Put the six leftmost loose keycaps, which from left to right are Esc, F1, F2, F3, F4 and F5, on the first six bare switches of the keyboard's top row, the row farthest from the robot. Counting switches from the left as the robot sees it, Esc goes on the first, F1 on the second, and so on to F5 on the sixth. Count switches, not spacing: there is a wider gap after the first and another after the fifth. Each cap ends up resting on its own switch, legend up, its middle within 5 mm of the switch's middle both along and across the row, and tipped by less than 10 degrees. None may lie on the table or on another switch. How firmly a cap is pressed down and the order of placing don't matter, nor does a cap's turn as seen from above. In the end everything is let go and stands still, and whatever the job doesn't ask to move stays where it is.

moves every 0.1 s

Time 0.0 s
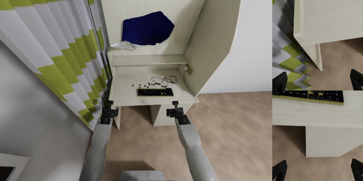C548 R583688359506563577599487502089e578654209 L444687359494564577599513497087e450654208 E500547

B504497503
R502497501 L501497502 B508494503
R502496501 L501497502 B512492503
R502497501 L500498502 B515489503
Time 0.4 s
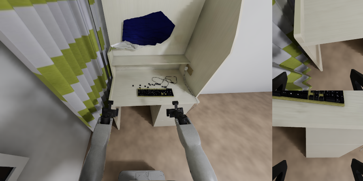C548 R582687362506563577599487502089e577653211 L443685361494564577599513497087e449653211 E500547

R501499501 L501499502 B516488503
L500498501 B517488503
B517488503
B517488502
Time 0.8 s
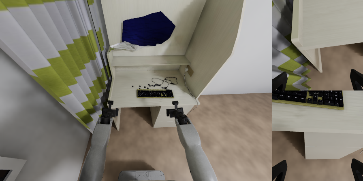C548 R583688364507563577599487502089e578654213 L444686363494564577599513496087e450654213 E500547

B517488502
B516488503
B516488503
B516488503
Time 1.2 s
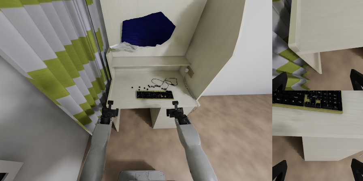C547 R583685362506563577599487502089e578651212 L444683362494564577599513497087e451651211 E500547

B516488503
B516488503
B516488503
B516488503
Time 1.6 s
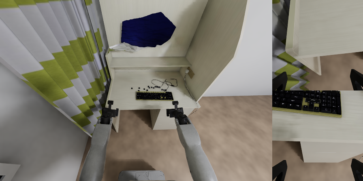C547 R585686363507563577599487502089e579652212 L446684363495564577599513496087e451652212 E500547

B517488503
B517487503
B517487502
B516487502
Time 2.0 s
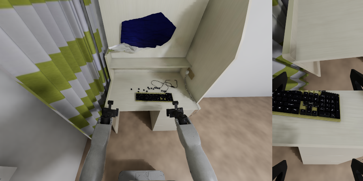C547 R588686367506563578599487503089e585653217 L449685365493564577599513498087e457652215 E500547

B516488503
B516488503
B516488503
B517488503
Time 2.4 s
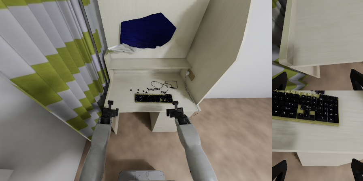C547 R583687362507563577599487502089e577653211 L444685362495564577599513496087e449653211 E500547

B517488503
B517488503
B516488503
B516488503
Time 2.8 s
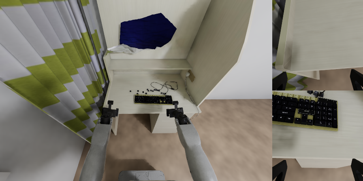C548 R583687360506563578599487503089e578654210 L444686359494564577599513497087e451653209 E500547

B516488503
B516488502
B516487502
B516487503
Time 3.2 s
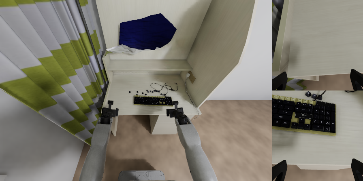C547 R583685364507563577599487502089e577651213 L444684364495564577599513496087e450651214 E500547

B516487503
B517488503
B517488503
B517488503
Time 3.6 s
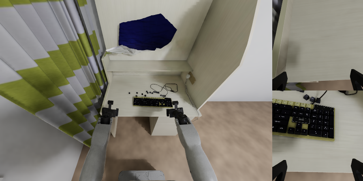C548 R585688362506563577599487502089e580654211 L446686362494564577599513497087e452654211 E500547

B516488503
B516488503
B516488503
B516488503
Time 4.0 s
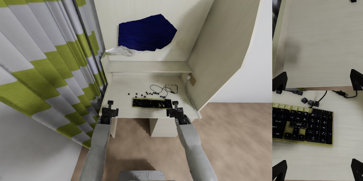C548 R583688361507563577599487502089e577655210 L444687361495564577599513496087e449654210 E500547

B516488502
B516487502
B516487503
B516487503
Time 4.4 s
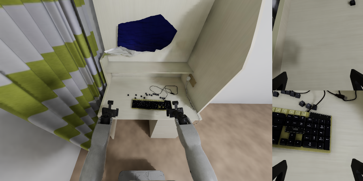C548 R585687359507563577599487502089e579653208 L446685359495564577599513496087e451653209 E500547

B517488503
B517488503
B517488503
B516488503
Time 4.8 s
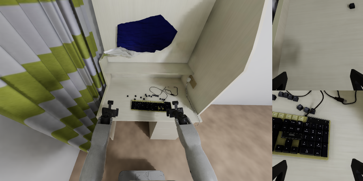C548 R581692365507563577599487502089e575658214 L442690365495564577599513496087e447658214 E500547

B516488503
B516488503
B516488503
B516487503
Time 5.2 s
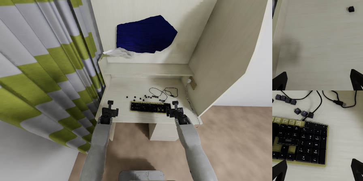C548 R581688364506563578599487503089e577654213 L441686362493564577599513498087e449653212 E500547

B516487502
B516487502
B517488503
B517488503
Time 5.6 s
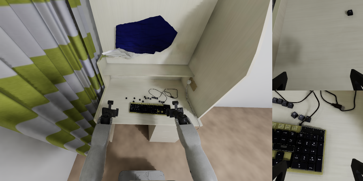C548 R579690362507563577599487502089e574656212 L440689362494564577599513496087e446656212 E500547

B517488503
B516488503
B516488503
B516488503
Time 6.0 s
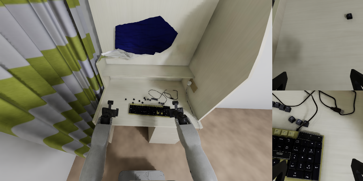C548 R584688362507563577599487502089e578655211 L445687362495564577599513496087e450654211 E500547

B516488503
B516488503
B516487503
B516487503
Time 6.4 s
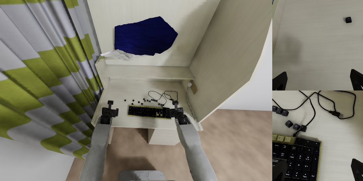C548 R584687364506563577599487502089e579654213 L445686363494564577599513496087e451653213 E500547

B516487503
B517488502
B517488502
B517488503
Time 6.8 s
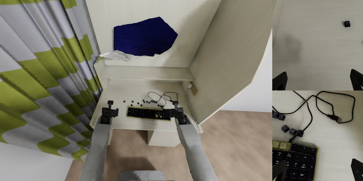C547 R585687366507563577599487502089e580654215 L446686366495564577599513496087e452653215 E500547

B516488503
B516488503
B516488503
B516488503
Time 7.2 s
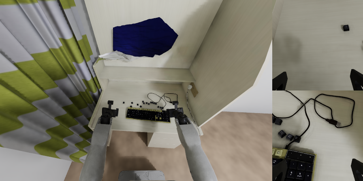C548 R583687365506563578599487502089e578654214 L444686364494564577599513497087e451653213 E500547

B516487503
B516487503
B516487503
B516488503
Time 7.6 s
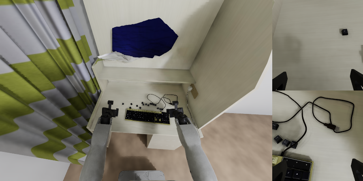C548 R585689363506563578599487503089e581655212 L446687361494564577599513497087e454655211 E500547

B516488503
B516488502
B516488502
B517488503
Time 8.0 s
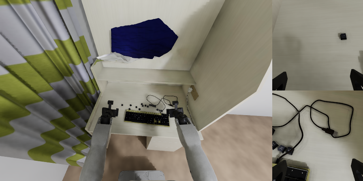C548 R582684361508563577599487501089e574650210 L443683363496564577599513495087e446650212 E500547

B517488503
B517487503
B516487503
B516487503
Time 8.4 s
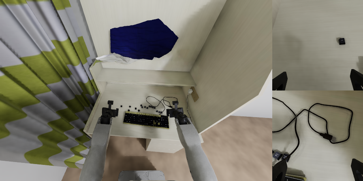C547 R584689363506563577599487502089e578655212 L444688362494564577599513496087e451655211 E500547

B516488503
B516488503
B516488503
B516488503
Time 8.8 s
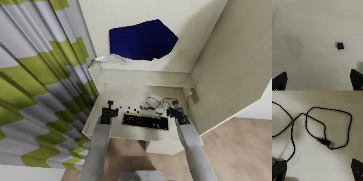C548 R581689363506563578599487502089e576655212 L442688362494564577599513497087e449655212 E500547

B516488503
B516488503
B516487503
B516487502
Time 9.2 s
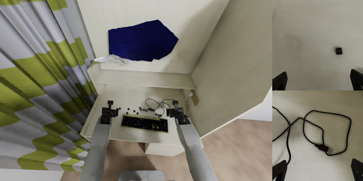C548 R585689363507563577599487502089e579655212 L445688362495564577599513496087e451655212 E500547

B516487502
B517488503
B517488503
B517488503
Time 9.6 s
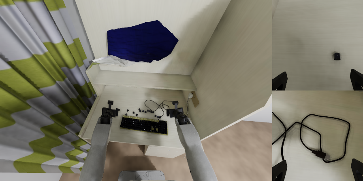C548 R584688362506563578599487503089e579654212 L445686361494564577599513497087e451654211 E500547

B516488503
B516487503
B516488503
B516487503
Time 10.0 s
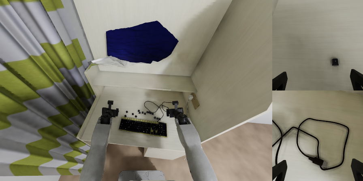C548 R585690360507563577599487502089e580656210 L446688360495564577599513496087e452656210 E500547

B516488503
B516488503
B516488503
B516488503
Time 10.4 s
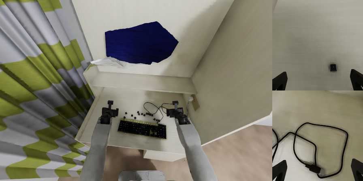C547 R584687365506563578599487503089e579653214 L445686364494564577599513497087e452653214 E500547

B516487503
B516487502
B516487502
B516488503
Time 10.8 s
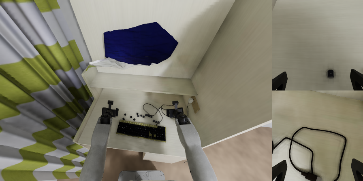C547 R590689363505563578599487504089e586655212 L451687361493564577599513498087e459655210 E500547

B516488503
B512491502
B508493501
B504496500
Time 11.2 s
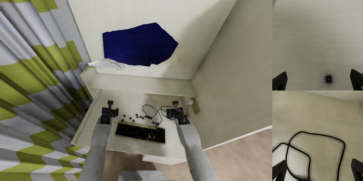C547 R584688364506563577599487502089e579654213 L445686364494564577599513496087e451654213 E500547

hold
hold
hold
L503499498497508501460
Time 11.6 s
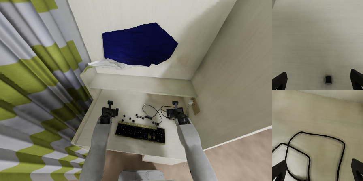C548 R583688362506563578599487503089e578654212 L445686361496564577599513495081e448653211 E500547

L506497495495515502460
L502494493495518503460
L498490494495518504472
L504491492494519504487
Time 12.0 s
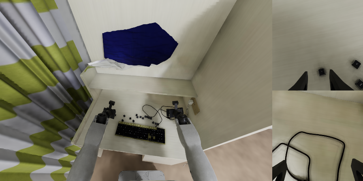C548 R583688362506563578599487503089e578654212 L448685358513570570594513469028e432650211 E500547

L508491491495519504500
L507491491495518503500
L507492490495518503500
L508493490495518503500
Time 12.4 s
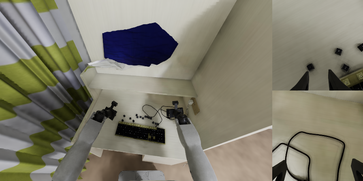C548 R583688362506563578599487503089e578654212 L454684352529577558582511444027e415644215 E500547

L509493490495519503500
L509494491495518503500
L507493492496518504500
L507494494496518503500
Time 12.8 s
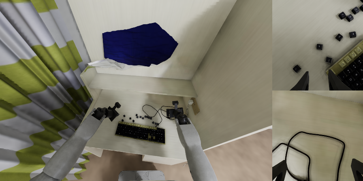C548 R583688362506563578599487503089e578654212 L461682347541581541564507423027e403636221 E500547

L505495495496516503500
L500495500498510503500
L500496500499509502500
L503499497497511502500
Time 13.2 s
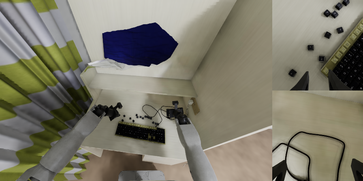C548 R583688362506563578599487503089e578654212 L463682344545584530549504413027e397631228 E500547

L504499496497511502500
L500496502499507502500
L500495502498510502500
L502498499496515502500
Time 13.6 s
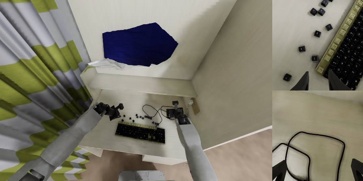C548 R583688362506563578599487503089e578654212 L466682342548586518534500406027e395628233 E500547

L501497501497511501500
L497495507500503501500
L497497505
L498500501
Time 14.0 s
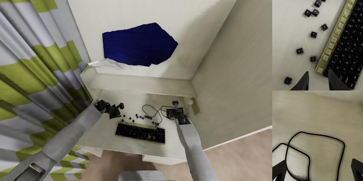C548 R583688362506563578599487503089e578654212 L466681343548586513529499404027e394626238 E500547

hold
hold
L509503505500507502500
L519505510500513504500
L527506519501514503500
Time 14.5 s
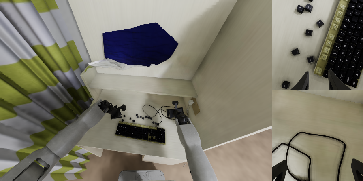C548 R583688362506563578599487503089e578654212 L469685343545589506518498402027e396625243 E500547

L532504525502513501500
L529505521502510501500
L528510517501509502500
L529514516500510502500
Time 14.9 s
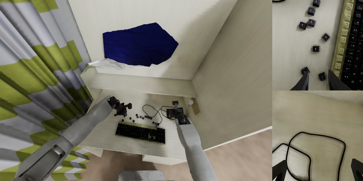C548 R583688362506563578599487503089e578654212 L479689350543590501502500400027e405627254 E500547

L530518518500510502500
L524507515501507500500
L523508514501507500500
L523516513500509502500
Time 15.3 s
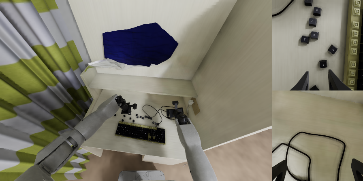C548 R583688362506563578599487503089e578654212 L487696355541591496491500400027e415628262 E500547

L523520516500509503500
L524509510500507500500
L520506509501507500500
L514508508501508501500
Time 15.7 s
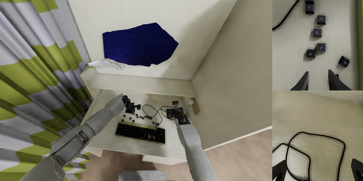C548 R583688362506563578599487503089e578654212 L495702359539592492479500402027e424628269 E500547

L510510509500507502500
L512507507500506501500
L512503506500505501500
L508503503
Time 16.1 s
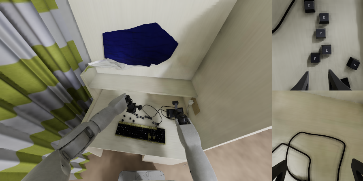C548 R583688362506563578599487503089e578654212 L498705361536593489472499404027e429628273 E500547

L505504502
L502506501
L501507500
L501505500
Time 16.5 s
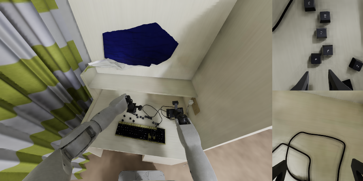C548 R583688362506563578599487503089e578654212 L497707361535593488472498404027e431628274 E500547

L504504500
L503503500
L503502500
L503501500
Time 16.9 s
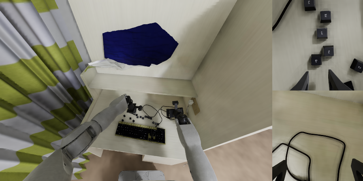C548 R583688362506563578599487503089e578654212 L497708361535593488472498404027e432628274 E500547

L502501500
L503500500
L503500500
L502500500
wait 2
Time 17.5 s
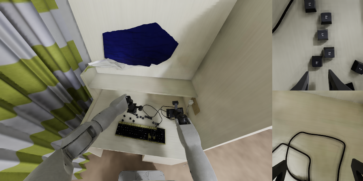C548 R583688362506563578599487503089e578654212 L498709361535593488471499404027e432628274 E500547

hold
L502502500
L504503500
L504505499
L504505499
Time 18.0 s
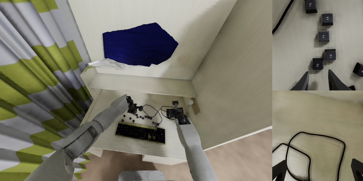C548 R583688362506563578599487503089e578654212 L499710361535593488471499404027e433628274 E500547

L502504499
L501502500
hold
hold
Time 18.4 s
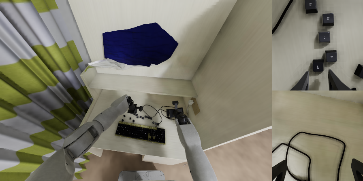C548 R583688362506563578599487503089e578654212 L499711361535593488472499404027e434628275 E500547

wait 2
L502502499
L503505499
L503506499
L503506498
L502504499
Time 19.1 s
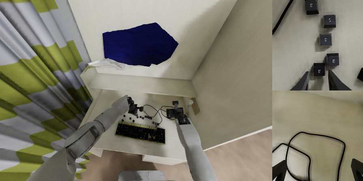C548 R583688362506563578599487503089e578654212 L500712361535593488471499404027e435629275 E500547

L501503498
L500502498
L500502499
L500502499500499500483
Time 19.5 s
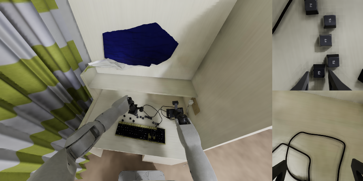C548 R583688362506563578599487503089e578654212 L500713361535593488471499404023e436629275 E500547

L500501499500499500483
L500501499500500500491
hold
L499501499500500500495
L499500499500500500495
L500499501500500500506
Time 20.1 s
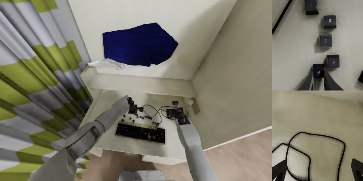C548 R583688362506563578599487503089e578654212 L501713361536593489472499404015e436629274 E500547

L501498504
L501494504
L501491505
L501488504
L500486504
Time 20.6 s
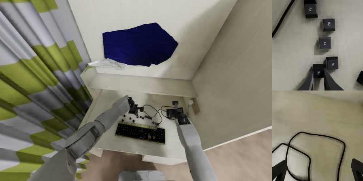C548 R583688362506563578599487503089e578654212 L502712361536593488471499404015e435629274 E500547

L496481494502498500500
L490478484502496499500
L484482473502496499500
L481491466501496500500
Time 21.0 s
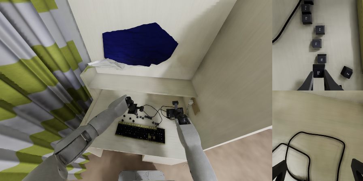C548 R583688362506563578599487503089e578654212 L499703355537593493475503403015e425630268 E500547

L484495469501497500500
L487497471501497500500
L489497474502497500500
L490498476502497499500
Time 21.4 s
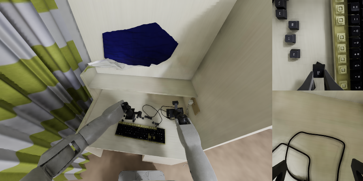C548 R583688362506563578599487503089e578654212 L495702343537593496479504402015e415631258 E500547

L493500483
L492502486500498500500
L494501490
L495499491502498499500
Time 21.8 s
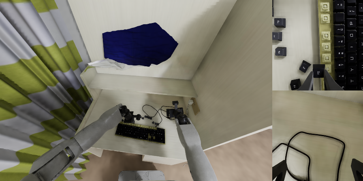C548 R583688362506563578599487503089e578654212 L493703338537593498481505402015e411632252 E500547

L495500491
L495501491
L497500495500499500500
L499501500
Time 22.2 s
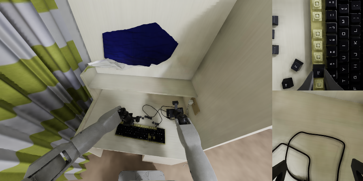C548 R583688362506563578599487503089e578654212 L492704334537593499482506402015e409632249 E500547

L500504502
L500504502
L500503502
L501502501
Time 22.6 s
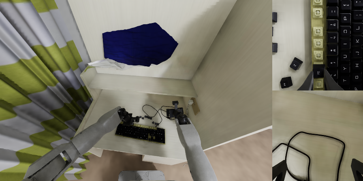C548 R583688362506563578599487503089e578654212 L491705335537593499483506402015e409632249 E500547

L502500501
L502499501
L501499502
L502499502
L502499501
L501498501
L501498501
hold
L499502501
L500504501
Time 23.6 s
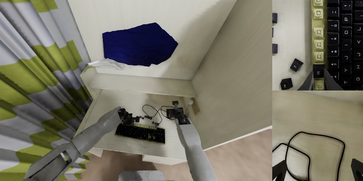C548 R583688362506563578599487503089e578654212 L491706335537593499483506402015e409632249 E500547

L500505500
L500506500
L501505500
L501505499
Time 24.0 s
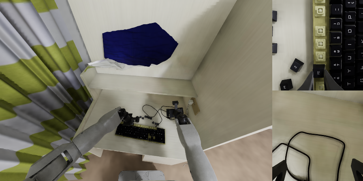C548 R583688362506563578599487503089e578654212 L491707336537593500484506402015e410633249 E500547

L501503498
L501502498
L500502498
hold
L500501498
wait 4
L500502500
L500503500
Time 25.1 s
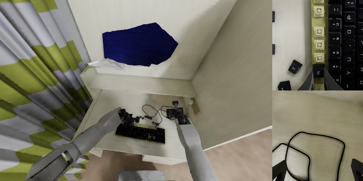C548 R583688362506563578599487503089e578654212 L491708335537593499484506402015e410633249 E500547

L500502500500500500514
L500501500500500500506
hold
hold
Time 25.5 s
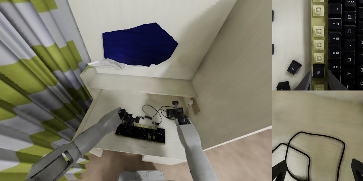C548 R583688362506563578599487503089e578654212 L491709335537593499484506402022e410633249 E500547

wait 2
L500499500
L500498500
L500492500
L500487500
L501487504502506504506
L498491508503511509506
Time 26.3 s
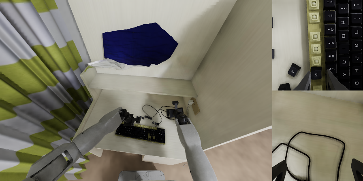C548 R583688362506563578599487503089e578654212 L493707334534594498478506403023e410632250 E500547

L500490515504514511505
L502488519504514510500
L504489521504514510500
L505491519504515510500
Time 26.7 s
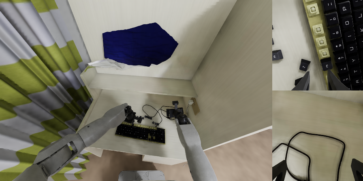C548 R583688362506563578599487503089e578654212 L492705339519598496457505410024e413628260 E500547

L505495517504515510500
L504496517504514510500
L503497515504514510500
L503497513503514510500
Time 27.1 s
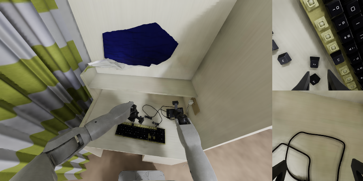C548 R583688362506563578599487503089e578654212 L493705343504600498439501421024e417626268 E500547

L502500509502508506500
L502502506501502502500
L499504503
L498505502
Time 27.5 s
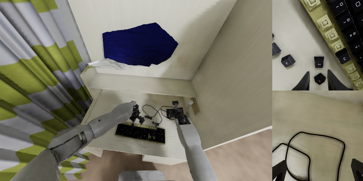C548 R583688362506563578599487503089e578654212 L494706345500600499435499424024e420625271 E500547

L498504502
L499504501
L500504500
L501503499
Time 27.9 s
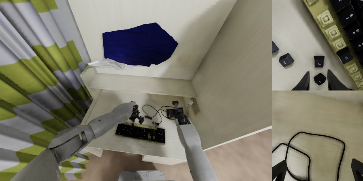C548 R583688362506563578599487503089e578654212 L494707345500600499436499424024e420626271 E500547

hold
hold
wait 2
L500508500
L499516499500501500500
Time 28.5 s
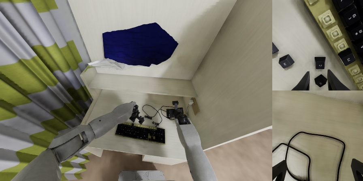C548 R583688362506563578599487503089e578654212 L494709346500600500435500424024e421626270 E500547

L499517497
L500513497
L501506500
L501503501
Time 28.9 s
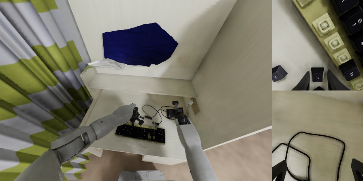C548 R583688362506563578599487503089e578654212 L493714345499600499435499424025e423627270 E500547

hold
hold
L500500500500500500485
L500500500500500500485
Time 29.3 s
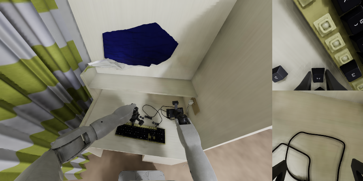C548 R583688362506563578599487503089e578654212 L494714345499600499435499424018e423627270 E500547

L500500500500500500490
L500500500500500500495
L500500500500500500495
L500500500500500500495
L500489500500500500505
L500478500
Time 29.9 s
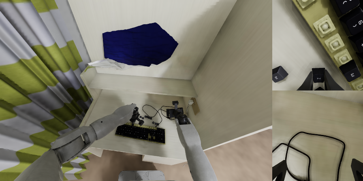C548 R583688362506563578599487503089e578654212 L494713344499600499434499425015e422627269 E500547

L497474498502492499500
L491477497503483499500
L485482491502480499500
L483489482501481500500
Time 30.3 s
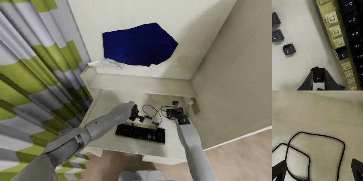C548 R583688362506563578599487503089e578654212 L492703344501600504452504412015e417627266 E500547

L483497480500482500500
L486500483501484499500
L490501489501489499500
L492503490501489499500
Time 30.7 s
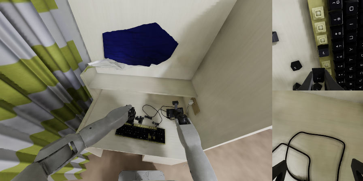C548 R583688362506563578599487503089e578654212 L487703338500600505470505405015e412628259 E500547

L493503493501487499500
L494503493501487499500
L496503494500493500500
L498505496
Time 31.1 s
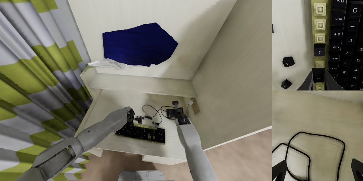C548 R583688362506563578599487503089e578654212 L486704336500600507483506402015e411630256 E500547

L499505500
L499505501
L499505499
L500504499e504506495
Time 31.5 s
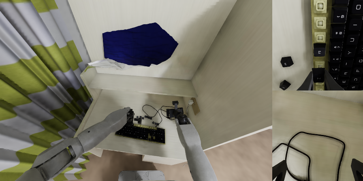C548 R583688362506563578599487503089e578654212 L485705336500600507484507402015e412630255 E500547

L501502499e504505495
L501501499
L501500498
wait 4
L500503499
L500506499
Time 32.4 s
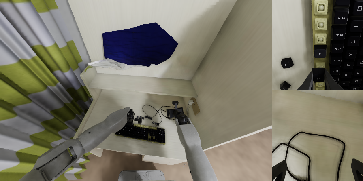C548 R583688362506563578599487503089e578654212 L485706336500600507484507402015e413632254 E500547

L500506499
L500507499
L500507500
L500506500
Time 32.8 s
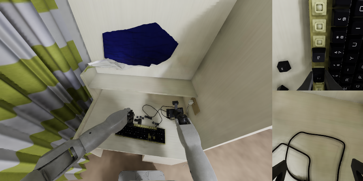C548 R583688362506563578599487503089e578654212 L485708336500600507484507401015e413632254 E500547

L500504499
L501502500
Le503503497
hold
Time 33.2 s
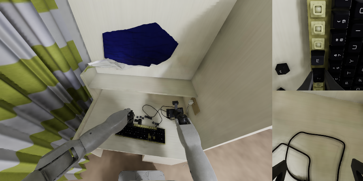C548 R583688362506563578599487503089e578654212 L486709336500600507484507401015e414633253 E500547

hold
hold
hold
hold
L499499500
L498499500
hold
hold
hold
hold
L499499501
L499499501
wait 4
L499499501500500500514
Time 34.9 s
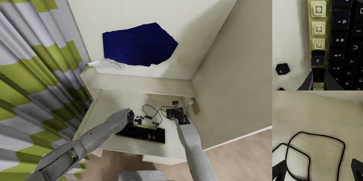C548 R583688362506563578599487503089e578654212 L486709336501600507484507401017e414633253 E500547

L499499501500500500505
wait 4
L500499500
hold
L500493500
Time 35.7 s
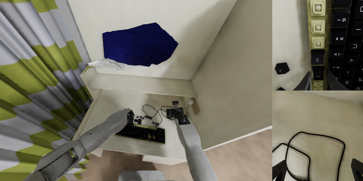C548 R583688362506563578599487503089e578654212 L485709335500600506484506401022e414633253 E500547

L500487500
L500485515498495494506
L499486529496491490506
L497491528497492492505
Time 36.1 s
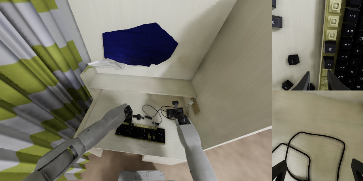C548 R583688362506563578599487503089e578654212 L483704342508600502492503400024e415632255 E500547

L500498522498494493500
L505502517497495492500
L506504514497495493500
L503503513498496495500
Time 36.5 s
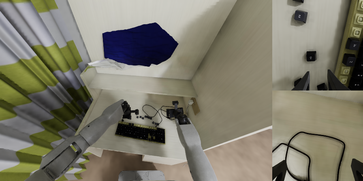C548 R583688362506563578599487503089e578654212 L483704349517599500500500400024e418633257 E500547

L503501511498497496500
L503504506499498498500
L504505503
L504507500
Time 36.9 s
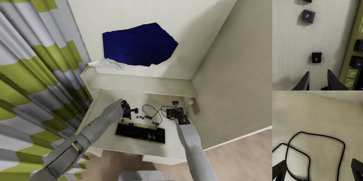C548 R583688362506563578599487503089e578654212 L483705351519598499502499400024e420633258 E500547

L503507500
L503506500
L503505500
L504504499
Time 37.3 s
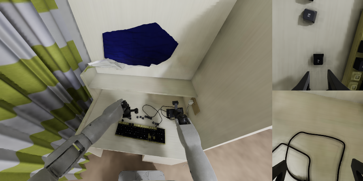C548 R583688362506563578599487503089e578654212 L483707352520598500502499400024e421634258 E500547

L503503499
L503502499
L503502499
L503501499
L503501499
L503501499
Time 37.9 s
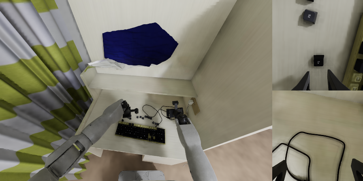C548 R583688362506563578599487503089e578654212 L484707352520598500502499400025e421634258 E500547

L502501499
hold
hold
hold
L501508500
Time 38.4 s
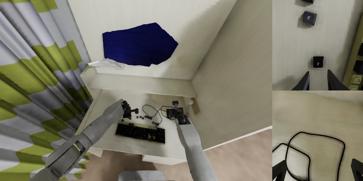C548 R583688362506563578599487503089e578654212 L484708352520598500502500400025e422634258 E500547

L503515500500501500500
L504516498
L504512498
L502506500
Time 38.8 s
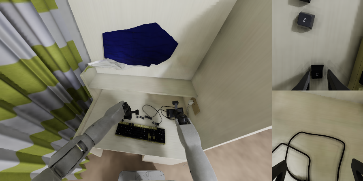C548 R583688362506563578599487503089e578654212 L485713351520598499501499400025e424635258 E500547

L501503501
hold
hold
L500500501500500500485
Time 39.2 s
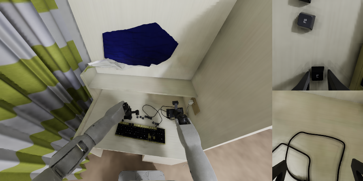C548 R583688362506563578599487503089e578654212 L485714351520598499502499400022e424635258 E500547

L500500501500500500485
L500500501500500500490
L500500501500500500494
L500500501500500500494
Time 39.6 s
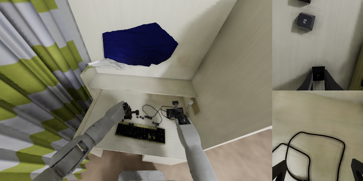C548 R583688362506563578599487503089e578654212 L485714351520598499502499400016e424635258 E500547

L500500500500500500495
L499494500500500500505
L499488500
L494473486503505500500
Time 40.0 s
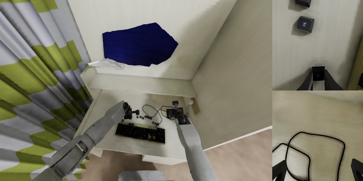C548 R583688362506563578599487503089e578654212 L487711351521598500500500400016e423635258 E500547

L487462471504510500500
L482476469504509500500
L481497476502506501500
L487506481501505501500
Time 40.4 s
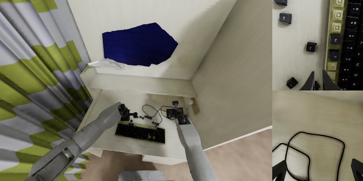C548 R583688362506563578599487503089e578654212 L481703341521598502489504401011e411632251 E500547

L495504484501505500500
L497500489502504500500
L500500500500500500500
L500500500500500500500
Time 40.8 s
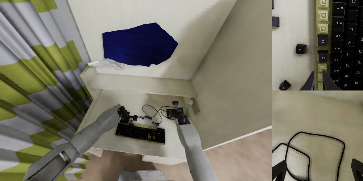C548 R583688362506563578599487503089e578654212 L481704338522598502485505401011e409632249 E500547

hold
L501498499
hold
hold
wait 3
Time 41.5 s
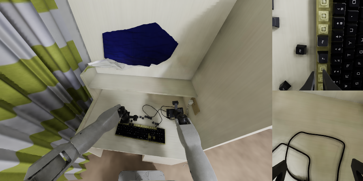C548 R583688362506563578599487503089e578654212 L482703338522598502485505401011e410632249 E500547

L507499507500502506517
L513497513499504512517
L516493515500504509511
L516493518501503506500
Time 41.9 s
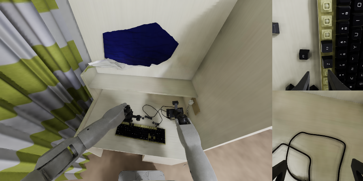C548 R583688362506563578599487503089e578654212 L486703341510599500479502402025e415632256 E500547

L510500515500503508500
L507505512500503509500
L510501510500502506500
L507501507
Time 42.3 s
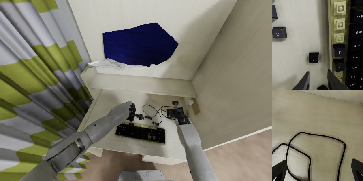C548 R583688362506563578599487503089e578654212 L489705344501600499475499403025e420631262 E500547

L503503505
L500507502
L498508500
L499506501
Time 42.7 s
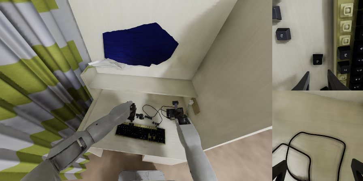C548 R583688362506563578599487503089e578654212 L489706345500600499476499403025e421631263 E500547

L500506500
L501505499
L501504498
L500503499
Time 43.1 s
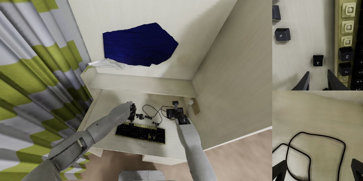C548 R583688362506563578599487503089e578654212 L489707346500600499476499403025e422631263 E500547

L500502499
L501502499
L501502499
hold
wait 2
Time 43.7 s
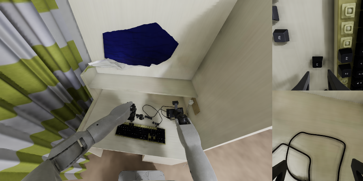C548 R583688362506563578599487503089e578654212 L489708345500600499476499403025e422631263 E500547

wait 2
L500507501
L500515501500502500500
L501516499
L501513497
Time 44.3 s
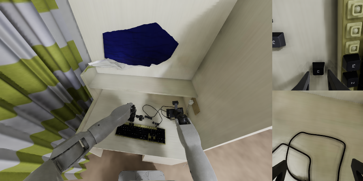C548 R583688362506563578599487503089e578654212 L489712345500600499475499403025e423632263 E500547

L501507499
L500504500
hold
hold
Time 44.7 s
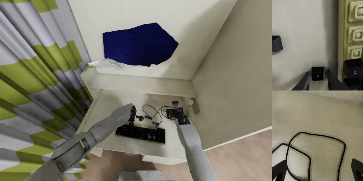C548 R583688362506563578599487503089e578654212 L489714345500600499475499403025e424633263 E500547

L500500500500500500484
L500500501500499500484
L500500500500499500490
L500500500500500500495
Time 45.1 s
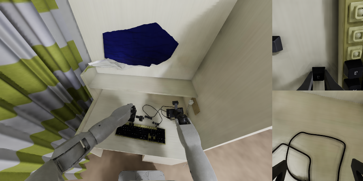C548 R583688362506563578599487503089e578654212 L489714345500600499475499403015e424633263 E500547

L500500500500500500495
L500500500500500500495
L500488500500500500505
L500475500
L492468492502497499500
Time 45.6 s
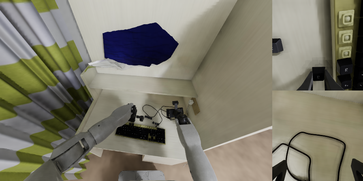C548 R583688362506563578599487503089e578654212 L490709344501600499475499403015e422632262 E500547

L480467487505494499500
L474482485504494500500
L478501483502497501500
L485508485501498501500
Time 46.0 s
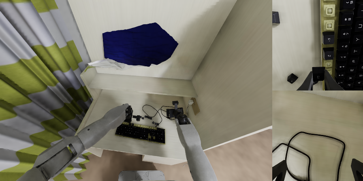C548 R583688362506563578599487503089e578654212 L482703339500600504481504402015e412630256 E500547

L492504489501498500500
L494501493501498499500
L494500497
L494503498
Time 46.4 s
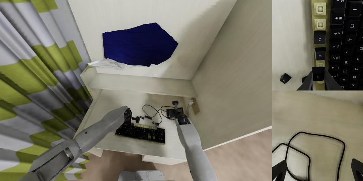C548 R583688362506563578599487503089e578654212 L481704337501600506483506402015e410631253 E500547

L497506499
L499506500
L500504500
L501503499
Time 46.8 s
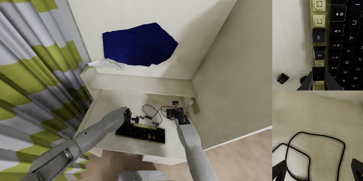C548 R583688362506563578599487503089e578654212 L480705337501600506483506402015e410631252 E500547

L501502499
L501501500
hold
hold
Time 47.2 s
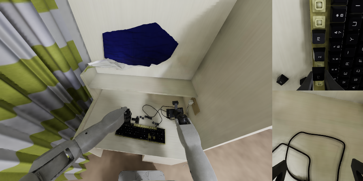C548 R583688362506563578599487503089e578654212 L480706337501600506484506402015e411631252 E500547

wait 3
L500502500
L500506500
L500507500
L500508499
L500506499
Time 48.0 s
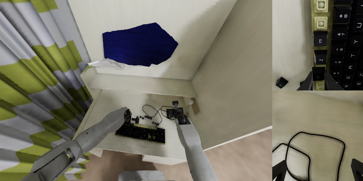C548 R583688362506563578599487503089e578654212 L480708337501600506484506402015e411632252 E500547

L500505499
L500503499
L500502499
L500501499
L500502498
L501501499
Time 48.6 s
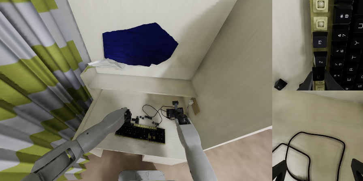C548 R583688362506563578599487503089e578654212 L480709337501600506484506402015e412632252 E500547

hold
hold
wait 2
L499500500500500500514
L500500500500500500505
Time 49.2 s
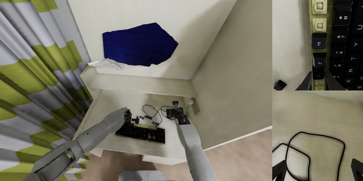C548 R583688362506563578599487503089e578654212 L480709337501600506484506402020e412632252 E500547

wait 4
L500499500
L499498500
L500492500
L499486500
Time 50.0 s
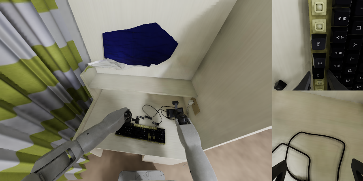C548 R583688362506563578599487503089e578654212 L481708336501600506483506402022e412632252 E500547

L497487506500508501506
L493492512500515501506
L490492520500518501505
L487491523500518502500
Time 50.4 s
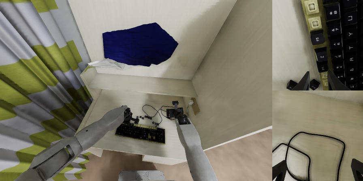C548 R583688362506563578599487503089e578654212 L480705340502600504463505407025e410629256 E500547

L485491527500518502500
L486493527499518502500
L486495527499518502500
L488496527500518501500
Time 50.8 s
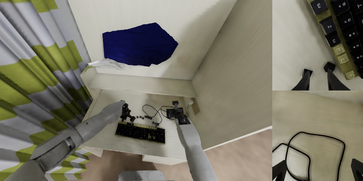C548 R583688362506563578599487503089e578654212 L474704348501600502439502421025e410624263 E500547

L490497526500518501500
L492498523500517501500
L496497516500511501500
L496497514500512501500
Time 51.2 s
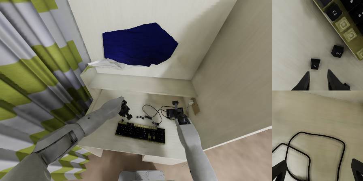C548 R583688362506563578599487503089e578654212 L471704355500600500424500436025e411621269 E500547

L496499512499515501500
L497499511500510501500
L499500508501503500500
L500503504
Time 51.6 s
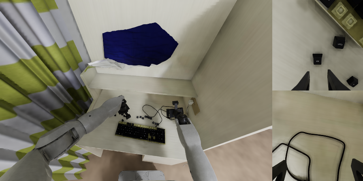C548 R583688362506563578599487503089e578654212 L470705358500600499417499444025e412620271 E500547

L501507501
L500506501
L501505501
L501504501
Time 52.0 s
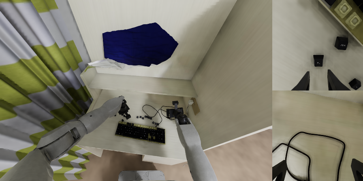C548 R583688362506563578599487503089e578654212 L470707358500600500417500444025e413620272 E500547

L500504500
L500503500
hold
hold
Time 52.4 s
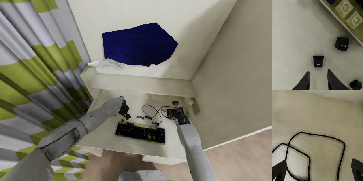C548 R583688362506563578599487503089e578654212 L470707358500600500417500444025e414621272 E500547

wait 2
L501508499500502500500
L500516499
L500517498
L501513498
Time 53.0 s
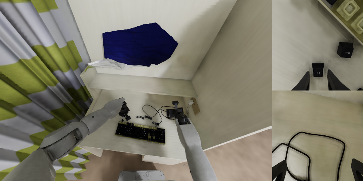C548 R583688362506563578599487503089e578654212 L470713358500600500416500446025e415622272 E500547

L501506500
L500503501
hold
hold
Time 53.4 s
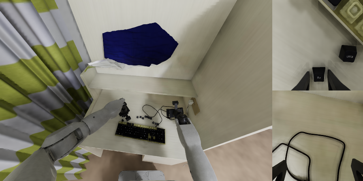C548 R583688362506563578599487503089e578654212 L470714358500600500416500446025e416622272 E500547

L500500500500501500485
L500500500500501500485
L499500500500500500489
L499499501500500500495
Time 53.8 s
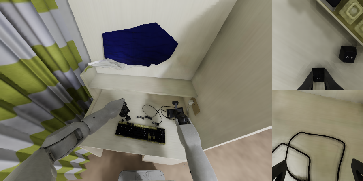C548 R583688362506563578599487503089e578654212 L470714358500600500416500446015e416622271 E500547

L499499501500500500495
L499500501500500500495
L499494500500500500505
L500488500
L501484496501492500500
L501483492501484499500
L501484486501481499500
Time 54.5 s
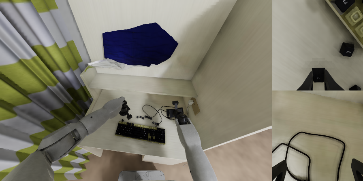C548 R583688362506563578599487503089e578654212 L472707357501600502424502435015e413622269 E500547

L501487478501481499500
L504490474501481499500
L504492473500481499500
L504495475500481499500
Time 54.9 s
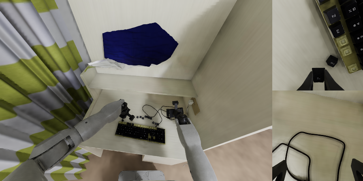C548 R583688362506563578599487503089e578654212 L473703349501600504445504416015e409624263 E500547

L504498475500481499500
L502501483500489499500
L502504484500490499500
L502502485501487499500
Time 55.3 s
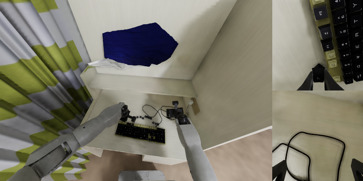C548 R583688362506563578599487503089e578654212 L475702343501600505463505407015e407627257 E500547

L501502487500488499500
L502504487500489499500
L502504489500487499500
L502503491501488499500
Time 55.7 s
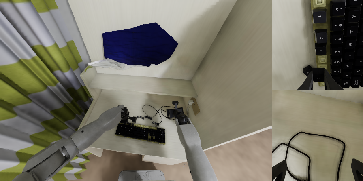C548 R583688362506563578599487503089e578654212 L474703339500600506480506402015e407629253 E500547

L503505493500494499500
L502507496
L502505499
L502504500
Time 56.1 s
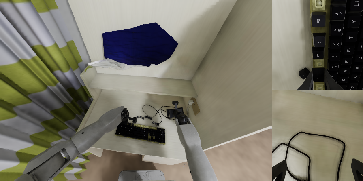C548 R583688362506563578599487503089e578654212 L475705338501600506483506402015e407630252 E500547

L501504499
L501503499
L502502498
L502501499
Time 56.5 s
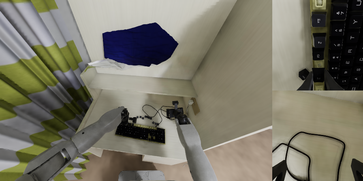C548 R583688362506563578599487503089e578654212 L475706338501600506484506402015e408630251 E500547

L502500499
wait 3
L502503499
L502506499
L502507500
L500507500
L500505499
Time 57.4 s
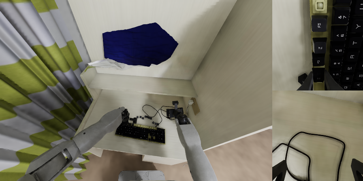C548 R583688362506563578599487503089e578654212 L476708338501600507484507402015e409631251 E500547

L500504499
L500503499
hold
hold
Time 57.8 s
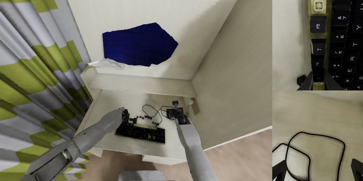C548 R583688362506563578599487503089e578654212 L476709337501600506484506402015e409631251 E500547

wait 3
L500501500
L500501501500500500514
L500500500500500500505
L501500500
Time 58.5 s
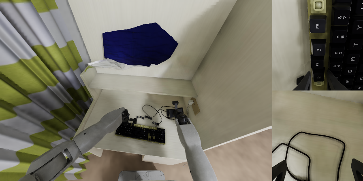C548 R583688362506563578599487503089e578654212 L476709337501600506484506402022e409631251 E500547

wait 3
L500499500
L500498500
L499492500
L499485501
L488485510499498500506
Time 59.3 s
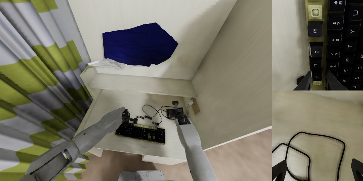C548 R583688362506563578599487503089e578654212 L477707337502600505483506402022e409631251 E500547

L474489521499496501506
L465492528499496502505
L464493528499497502500
L467494526499497501500
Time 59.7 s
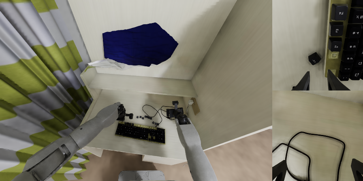C548 R583688362506563578599487503089e578654212 L466704345500600504488504401024e407628255 E500547

L480496516
L479498516499498500500
L474500519498498500500
L470499523498497501500
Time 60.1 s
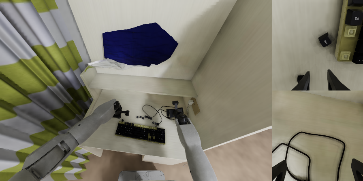C548 R583688362506563578599487503089e578654212 L457705351500600501490501400024e406626257 E500547

L479496520
L484496516500498500500
L486499512499498500500
L487500511
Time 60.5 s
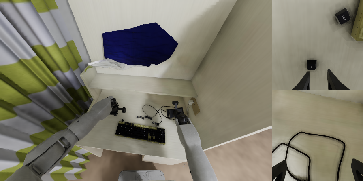C548 R583688362506563578599487503089e578654212 L449705357499600500493500400024e407624260 E500547

L488499511499498500500
L493498509
L497501506
L500504502
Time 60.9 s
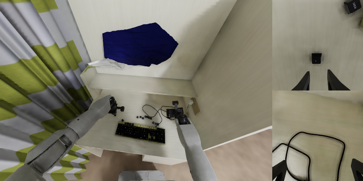C548 R583688362506563578599487503089e578654212 L447705359499600500494499400024e408624262 E500547

L501506501
L501506501
L500505501
L500504500
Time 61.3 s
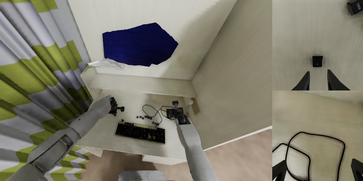C548 R583688362506563578599487503089e578654212 L447707360500600500495500400024e409624262 E500547

L500503500
L500502501
hold
hold
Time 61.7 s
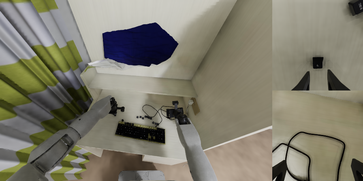C548 R583688362506563578599487503089e578654212 L447708360500600500495500400024e409625262 E500547

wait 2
L500507500
L500515500
L500516499
L501513497
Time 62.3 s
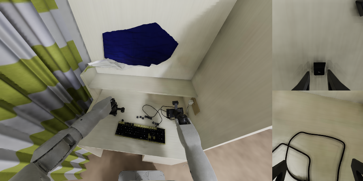C548 R583688362506563578599487503089e578654212 L447712360500600500495500400024e411626263 E500547

L501508498
L500505499
L500503499
L500502499
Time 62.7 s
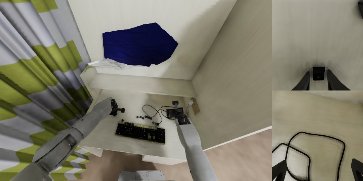C548 R583688362506563578599487503089e578654212 L447714360500600500495500400024e412626263 E500547

L500501499500500500485
L500501499500500500485
L500501499500500500490
L500501499500500500495
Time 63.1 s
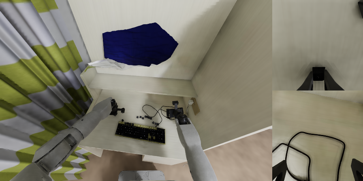C548 R583688362506563578599487503089e578654212 L447714360500600500495500400015e412626262 E500547

L500501499500500500495
L500501499500500500495
L500495499500500500505
L500489499
L508481491501502500500
L514476484502503501500
L520479478502503500500
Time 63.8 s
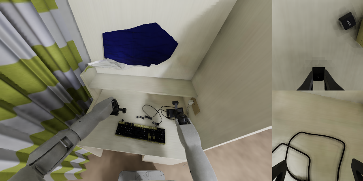C548 R583688362506563578599487503089e578654212 L453706356501600502492502400015e408626260 E500547

L522485475501503500500
L520489475501503500500
L521494476
L520497478502502501500
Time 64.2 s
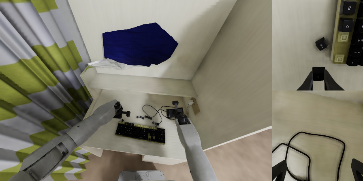C548 R583688362506563578599487503089e578654212 L462703347501600504488504401015e405626255 E500547

L519499480
L513500486
L508500491501501500500
L507500493502502500500
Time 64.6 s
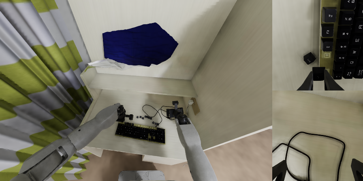C548 R583688362506563578599487503089e578654212 L468703341501600505486505401015e405628253 E500547

L508501491
L507501492
L505501494501501500500
L503500497
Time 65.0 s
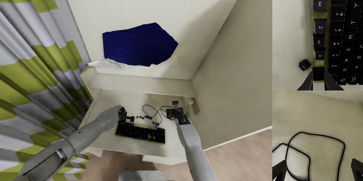C548 R583688362506563578599487503089e578654212 L471704338501600506484506401015e405628251 E500547

L501502499
L499505501
L499505501
L498505501
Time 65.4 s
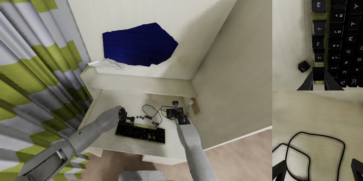C548 R583688362506563578599487503089e578654212 L471705338501600506484506401015e405629251 E500547

L500504500
L500502501
hold
hold
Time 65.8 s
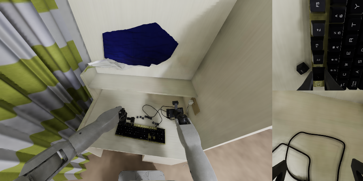C548 R583688362506563578599487503089e578654212 L471706338501600506484506401015e405629250 E500547

hold
L500502501
L499504502
L500506501
L500507500
L501506499
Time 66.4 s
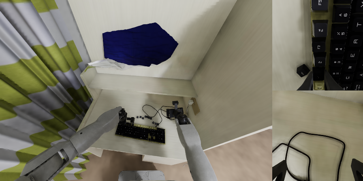C548 R583688362506563578599487503089e578654212 L470708339501600507485507401015e406630250 E500547

L500504499
hold
hold
hold
hold
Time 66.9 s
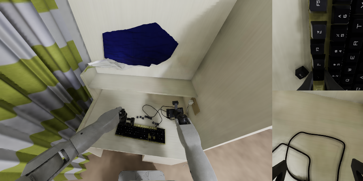C548 R583688362506563578599487503089e578654212 L471709338501600506484506401015e406630250 E500547

L500500500500500500514
L500500500500500500505
hold
hold
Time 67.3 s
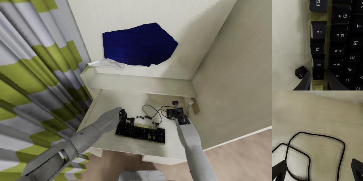C548 R583688362506563578599487503089e578654212 L471709338501600506484506401022e406630250 E500547

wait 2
L500499500
hold
L500492500
L500487500
L499488503498507498504
L496493505496514497500
L494493509495516496500
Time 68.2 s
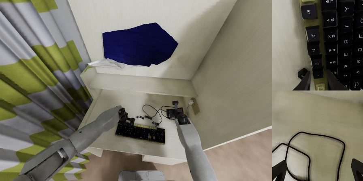C548 R583688362506563578599487503089e578654212 L472706338506600502471504404022e405628252 E500547

L493492511495516496500
L494493511495516496500
L494494511495516496500
L494495512495516496500
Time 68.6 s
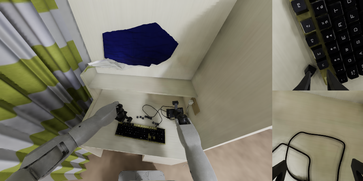C548 R583688362506563578599487503089e578654212 L469705341511599492449499414022e405625257 E500547

L495495513496516496500
L497495513496516495500
L499496511495516495500
L498497511495516496500
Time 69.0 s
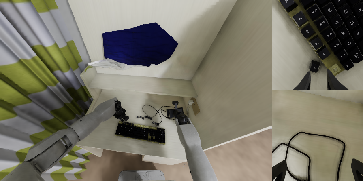C548 R583688362506563578599487503089e578654212 L467704344515597482430498429022e407623263 E500547

L498498512495516496500
L499498512495516495500
L499498511495516495500
L499498509495516495500
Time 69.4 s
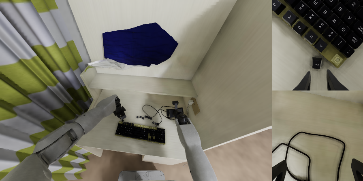C548 R583688362506563578599487503089e578654212 L466705347516594471415498448022e412621269 E500547

L500498509495516495500
L502500507498510498500e507490517
L503503505e501490512
L501502504
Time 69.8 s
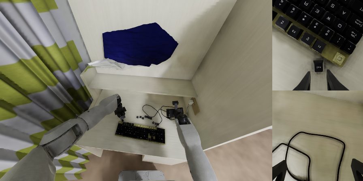C548 R583688362506563578599487503089e578654212 L467707347514593465408499460022e415619274 E500547

L498500506
L498502504
L500503502
L501502502e499494506
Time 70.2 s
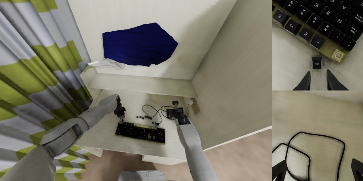C548 R583688362506563578599487503089e578654212 L466709348515593465409499458022e415619275 E500547

L502501502e498493506
L499497504
L499494506
L499496504
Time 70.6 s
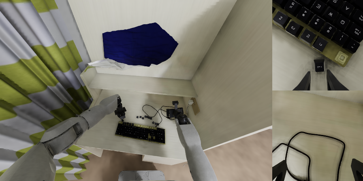C548 R583688362506563578599487503089e578654212 L467709348514593465409499459022e415618276 E500547

L499498502
L499498502
L500498501
hold
hold
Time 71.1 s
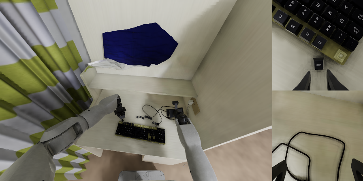C548 R583688362506563578599487503089e578654212 L466709348514593466409499459022e415617276 E500547

hold
hold
L500503499500498500500
L500506498500497500500
L500505497
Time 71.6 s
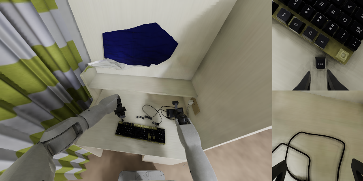C548 R583688362506563578599487503089e578654212 L467709349516593466410500457022e415617276 E500547

L500505496
L500507496
L501506496
L500506496
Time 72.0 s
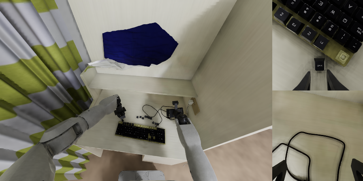C548 R583688362506563578599487503089e578654212 L467710348516593466410500456022e415618276 E500547

L501504497e499497503
L501503498e499496503
hold
L499497504
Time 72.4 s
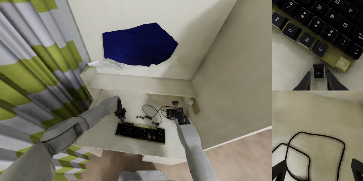C548 R583688362506563578599487503089e578654212 L467711347515593466410499457022e415617276 E500547

L500498502
hold
L500501499
L500501499
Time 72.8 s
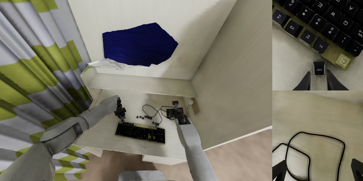C548 R583688362506563578599487503089e578654212 L467711347515593466410499457022e415617276 E500547

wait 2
L500502499
L499504499
L500506498
L500507497
L501505498
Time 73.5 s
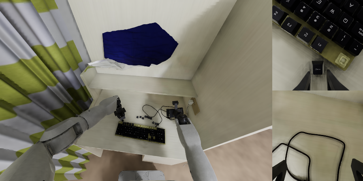C548 R583688362506563578599487503089e578654212 L466712348516593467410499456022e415617276 E500547

L501504498
L503503497
L503503497e499496503
L502503497499500499487e499496503
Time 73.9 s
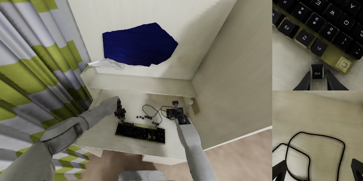C548 R583688362506563578599487503089e578654212 L467714346515593466410499457021e415617276 E500547

L500501499499500500487
L500498503500500500491
L501499501500500500494
L501500499500500499494
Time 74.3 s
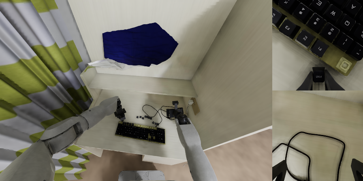C548 R583688362506563578599487503089e578654212 L467714347516593466410499456016e415617277 E500547

L500500500500500500494
L500499502500500500504
L502497505
L501494505
L502491504
L501482503
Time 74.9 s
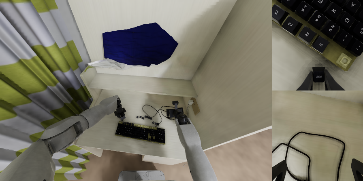C548 R583688362506563578599487503089e578654212 L467712348516593466410499456016e414616277 E500547

L501474502
L498479501501492500500
L494488500502484500500
L492495495501481499500
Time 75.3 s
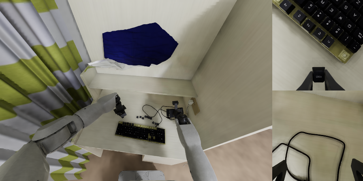C548 R583688362506563578599487503089e578654212 L468703350521593471417501444016e409614276 E500547

L491498489500481499500
L491499487500482500500
L492498487500482499500
L492498489501481499500
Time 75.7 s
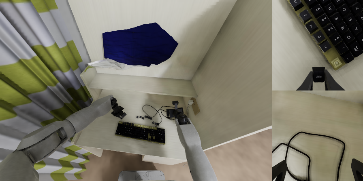C548 R583688362506563578599487503089e578654212 L466701346529593478435503424016e401614268 E500547

L491500488501481499500
L491504487500482499500
L492505487500482499500
L493506488500481499500
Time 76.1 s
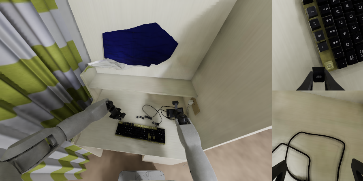C548 R583688362506563578599487503089e578654212 L463702343535593489458505409016e394614260 E500547

L494505488500481499500
L494506489500482499500
L495506490500482499500
L497508492500489500500
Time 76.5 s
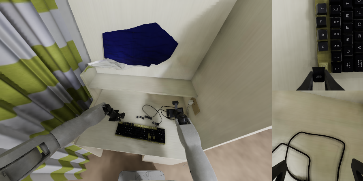C548 R583688362506563578599487503089e578654212 L462703341538593499482507402016e391615253 E500547

L498509493
L500507497
L500505500
L501505500
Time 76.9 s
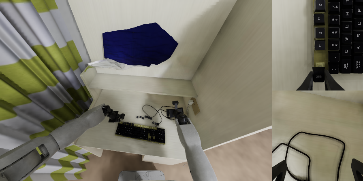C548 R583688362506563578599487503089e578654212 L461705340537593500484506401016e390615252 E500547

L501503499
L501502498
L501502498
L501502498
L501502498
L501502498
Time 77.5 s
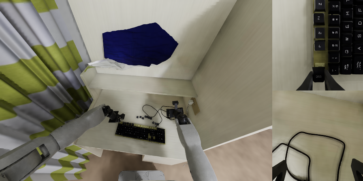C548 R583688362506563578599487503089e578654212 L461705340537593500484506401016e391616252 E500547

hold
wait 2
L501503500
L501506500
L501507499
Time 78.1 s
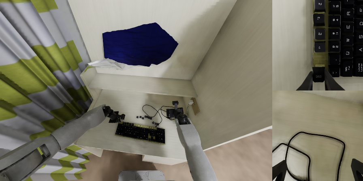C548 R583688362506563578599487503089e578654212 L462707340538593500484507402016e391616252 E500547

L500507499
L499507500
L499506500
L500504500
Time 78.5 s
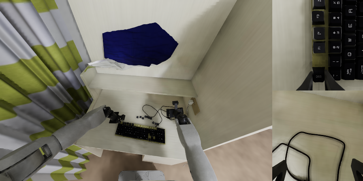C548 R583688362506563578599487503089e578654212 L462709340538593500484506401016e392617252 E500547

L500502500
hold
hold
hold
L500500500500500500514
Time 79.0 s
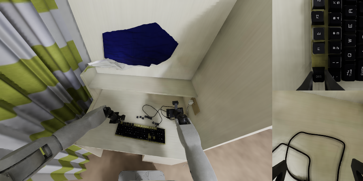C548 R583688362506563578599487503089e578654212 L462709340538593500484506401017e392617252 E500547

L500500500500500500504
hold
hold
hold
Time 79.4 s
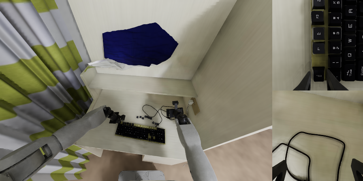C548 R583688362506563578599487503089e578654212 L462709340538593500484506402022e392617252 E500547

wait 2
L500499500
L500492500
L500485500
L499467501500500500504
L495452504
L492446509
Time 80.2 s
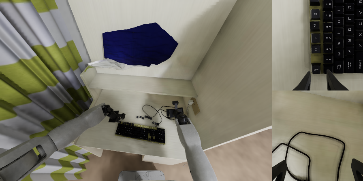C548 R583688362506563578599487503089e578654212 L462697339538593499483506402022e388613251 E500547

L492448512
L493465508
L494479506
L496490504
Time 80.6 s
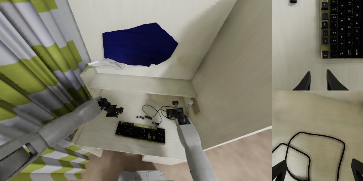C548 R583688362506563578599487503089e578654212 L460684343538593501483507402022e384608252 E500547

L497496503
L498498502
L499498501
L500498501
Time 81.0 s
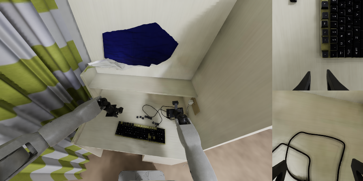C548 R583688362506563578599487503089e578654212 L459684343538593500483507402022e384608253 E500547

L500498501
L500498501
L499498501
hold
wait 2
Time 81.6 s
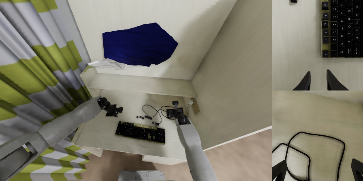C548 R583688362506563578599487503089e578654212 L460684343538593500483507402022e384608253 E500547

hold
hold
hold
hold
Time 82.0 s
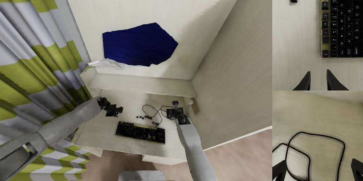C548 R583688362506563578599487503089e578654212 L459684343538593500483507402022e384608253 E500547

hold
hold
hold
hold
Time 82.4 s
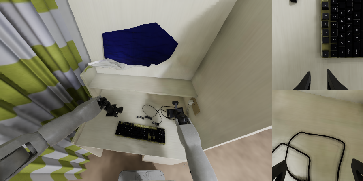C548 R583688362506563578599487503089e578654212 L459684343538593500483507402022e384608253 E500547

hold
hold
hold
hold
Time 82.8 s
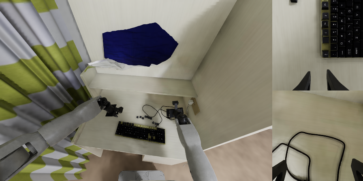C548 R583688362506563578599487503089e578654212 L459684343538593500483507402022e384608253 E500547

done
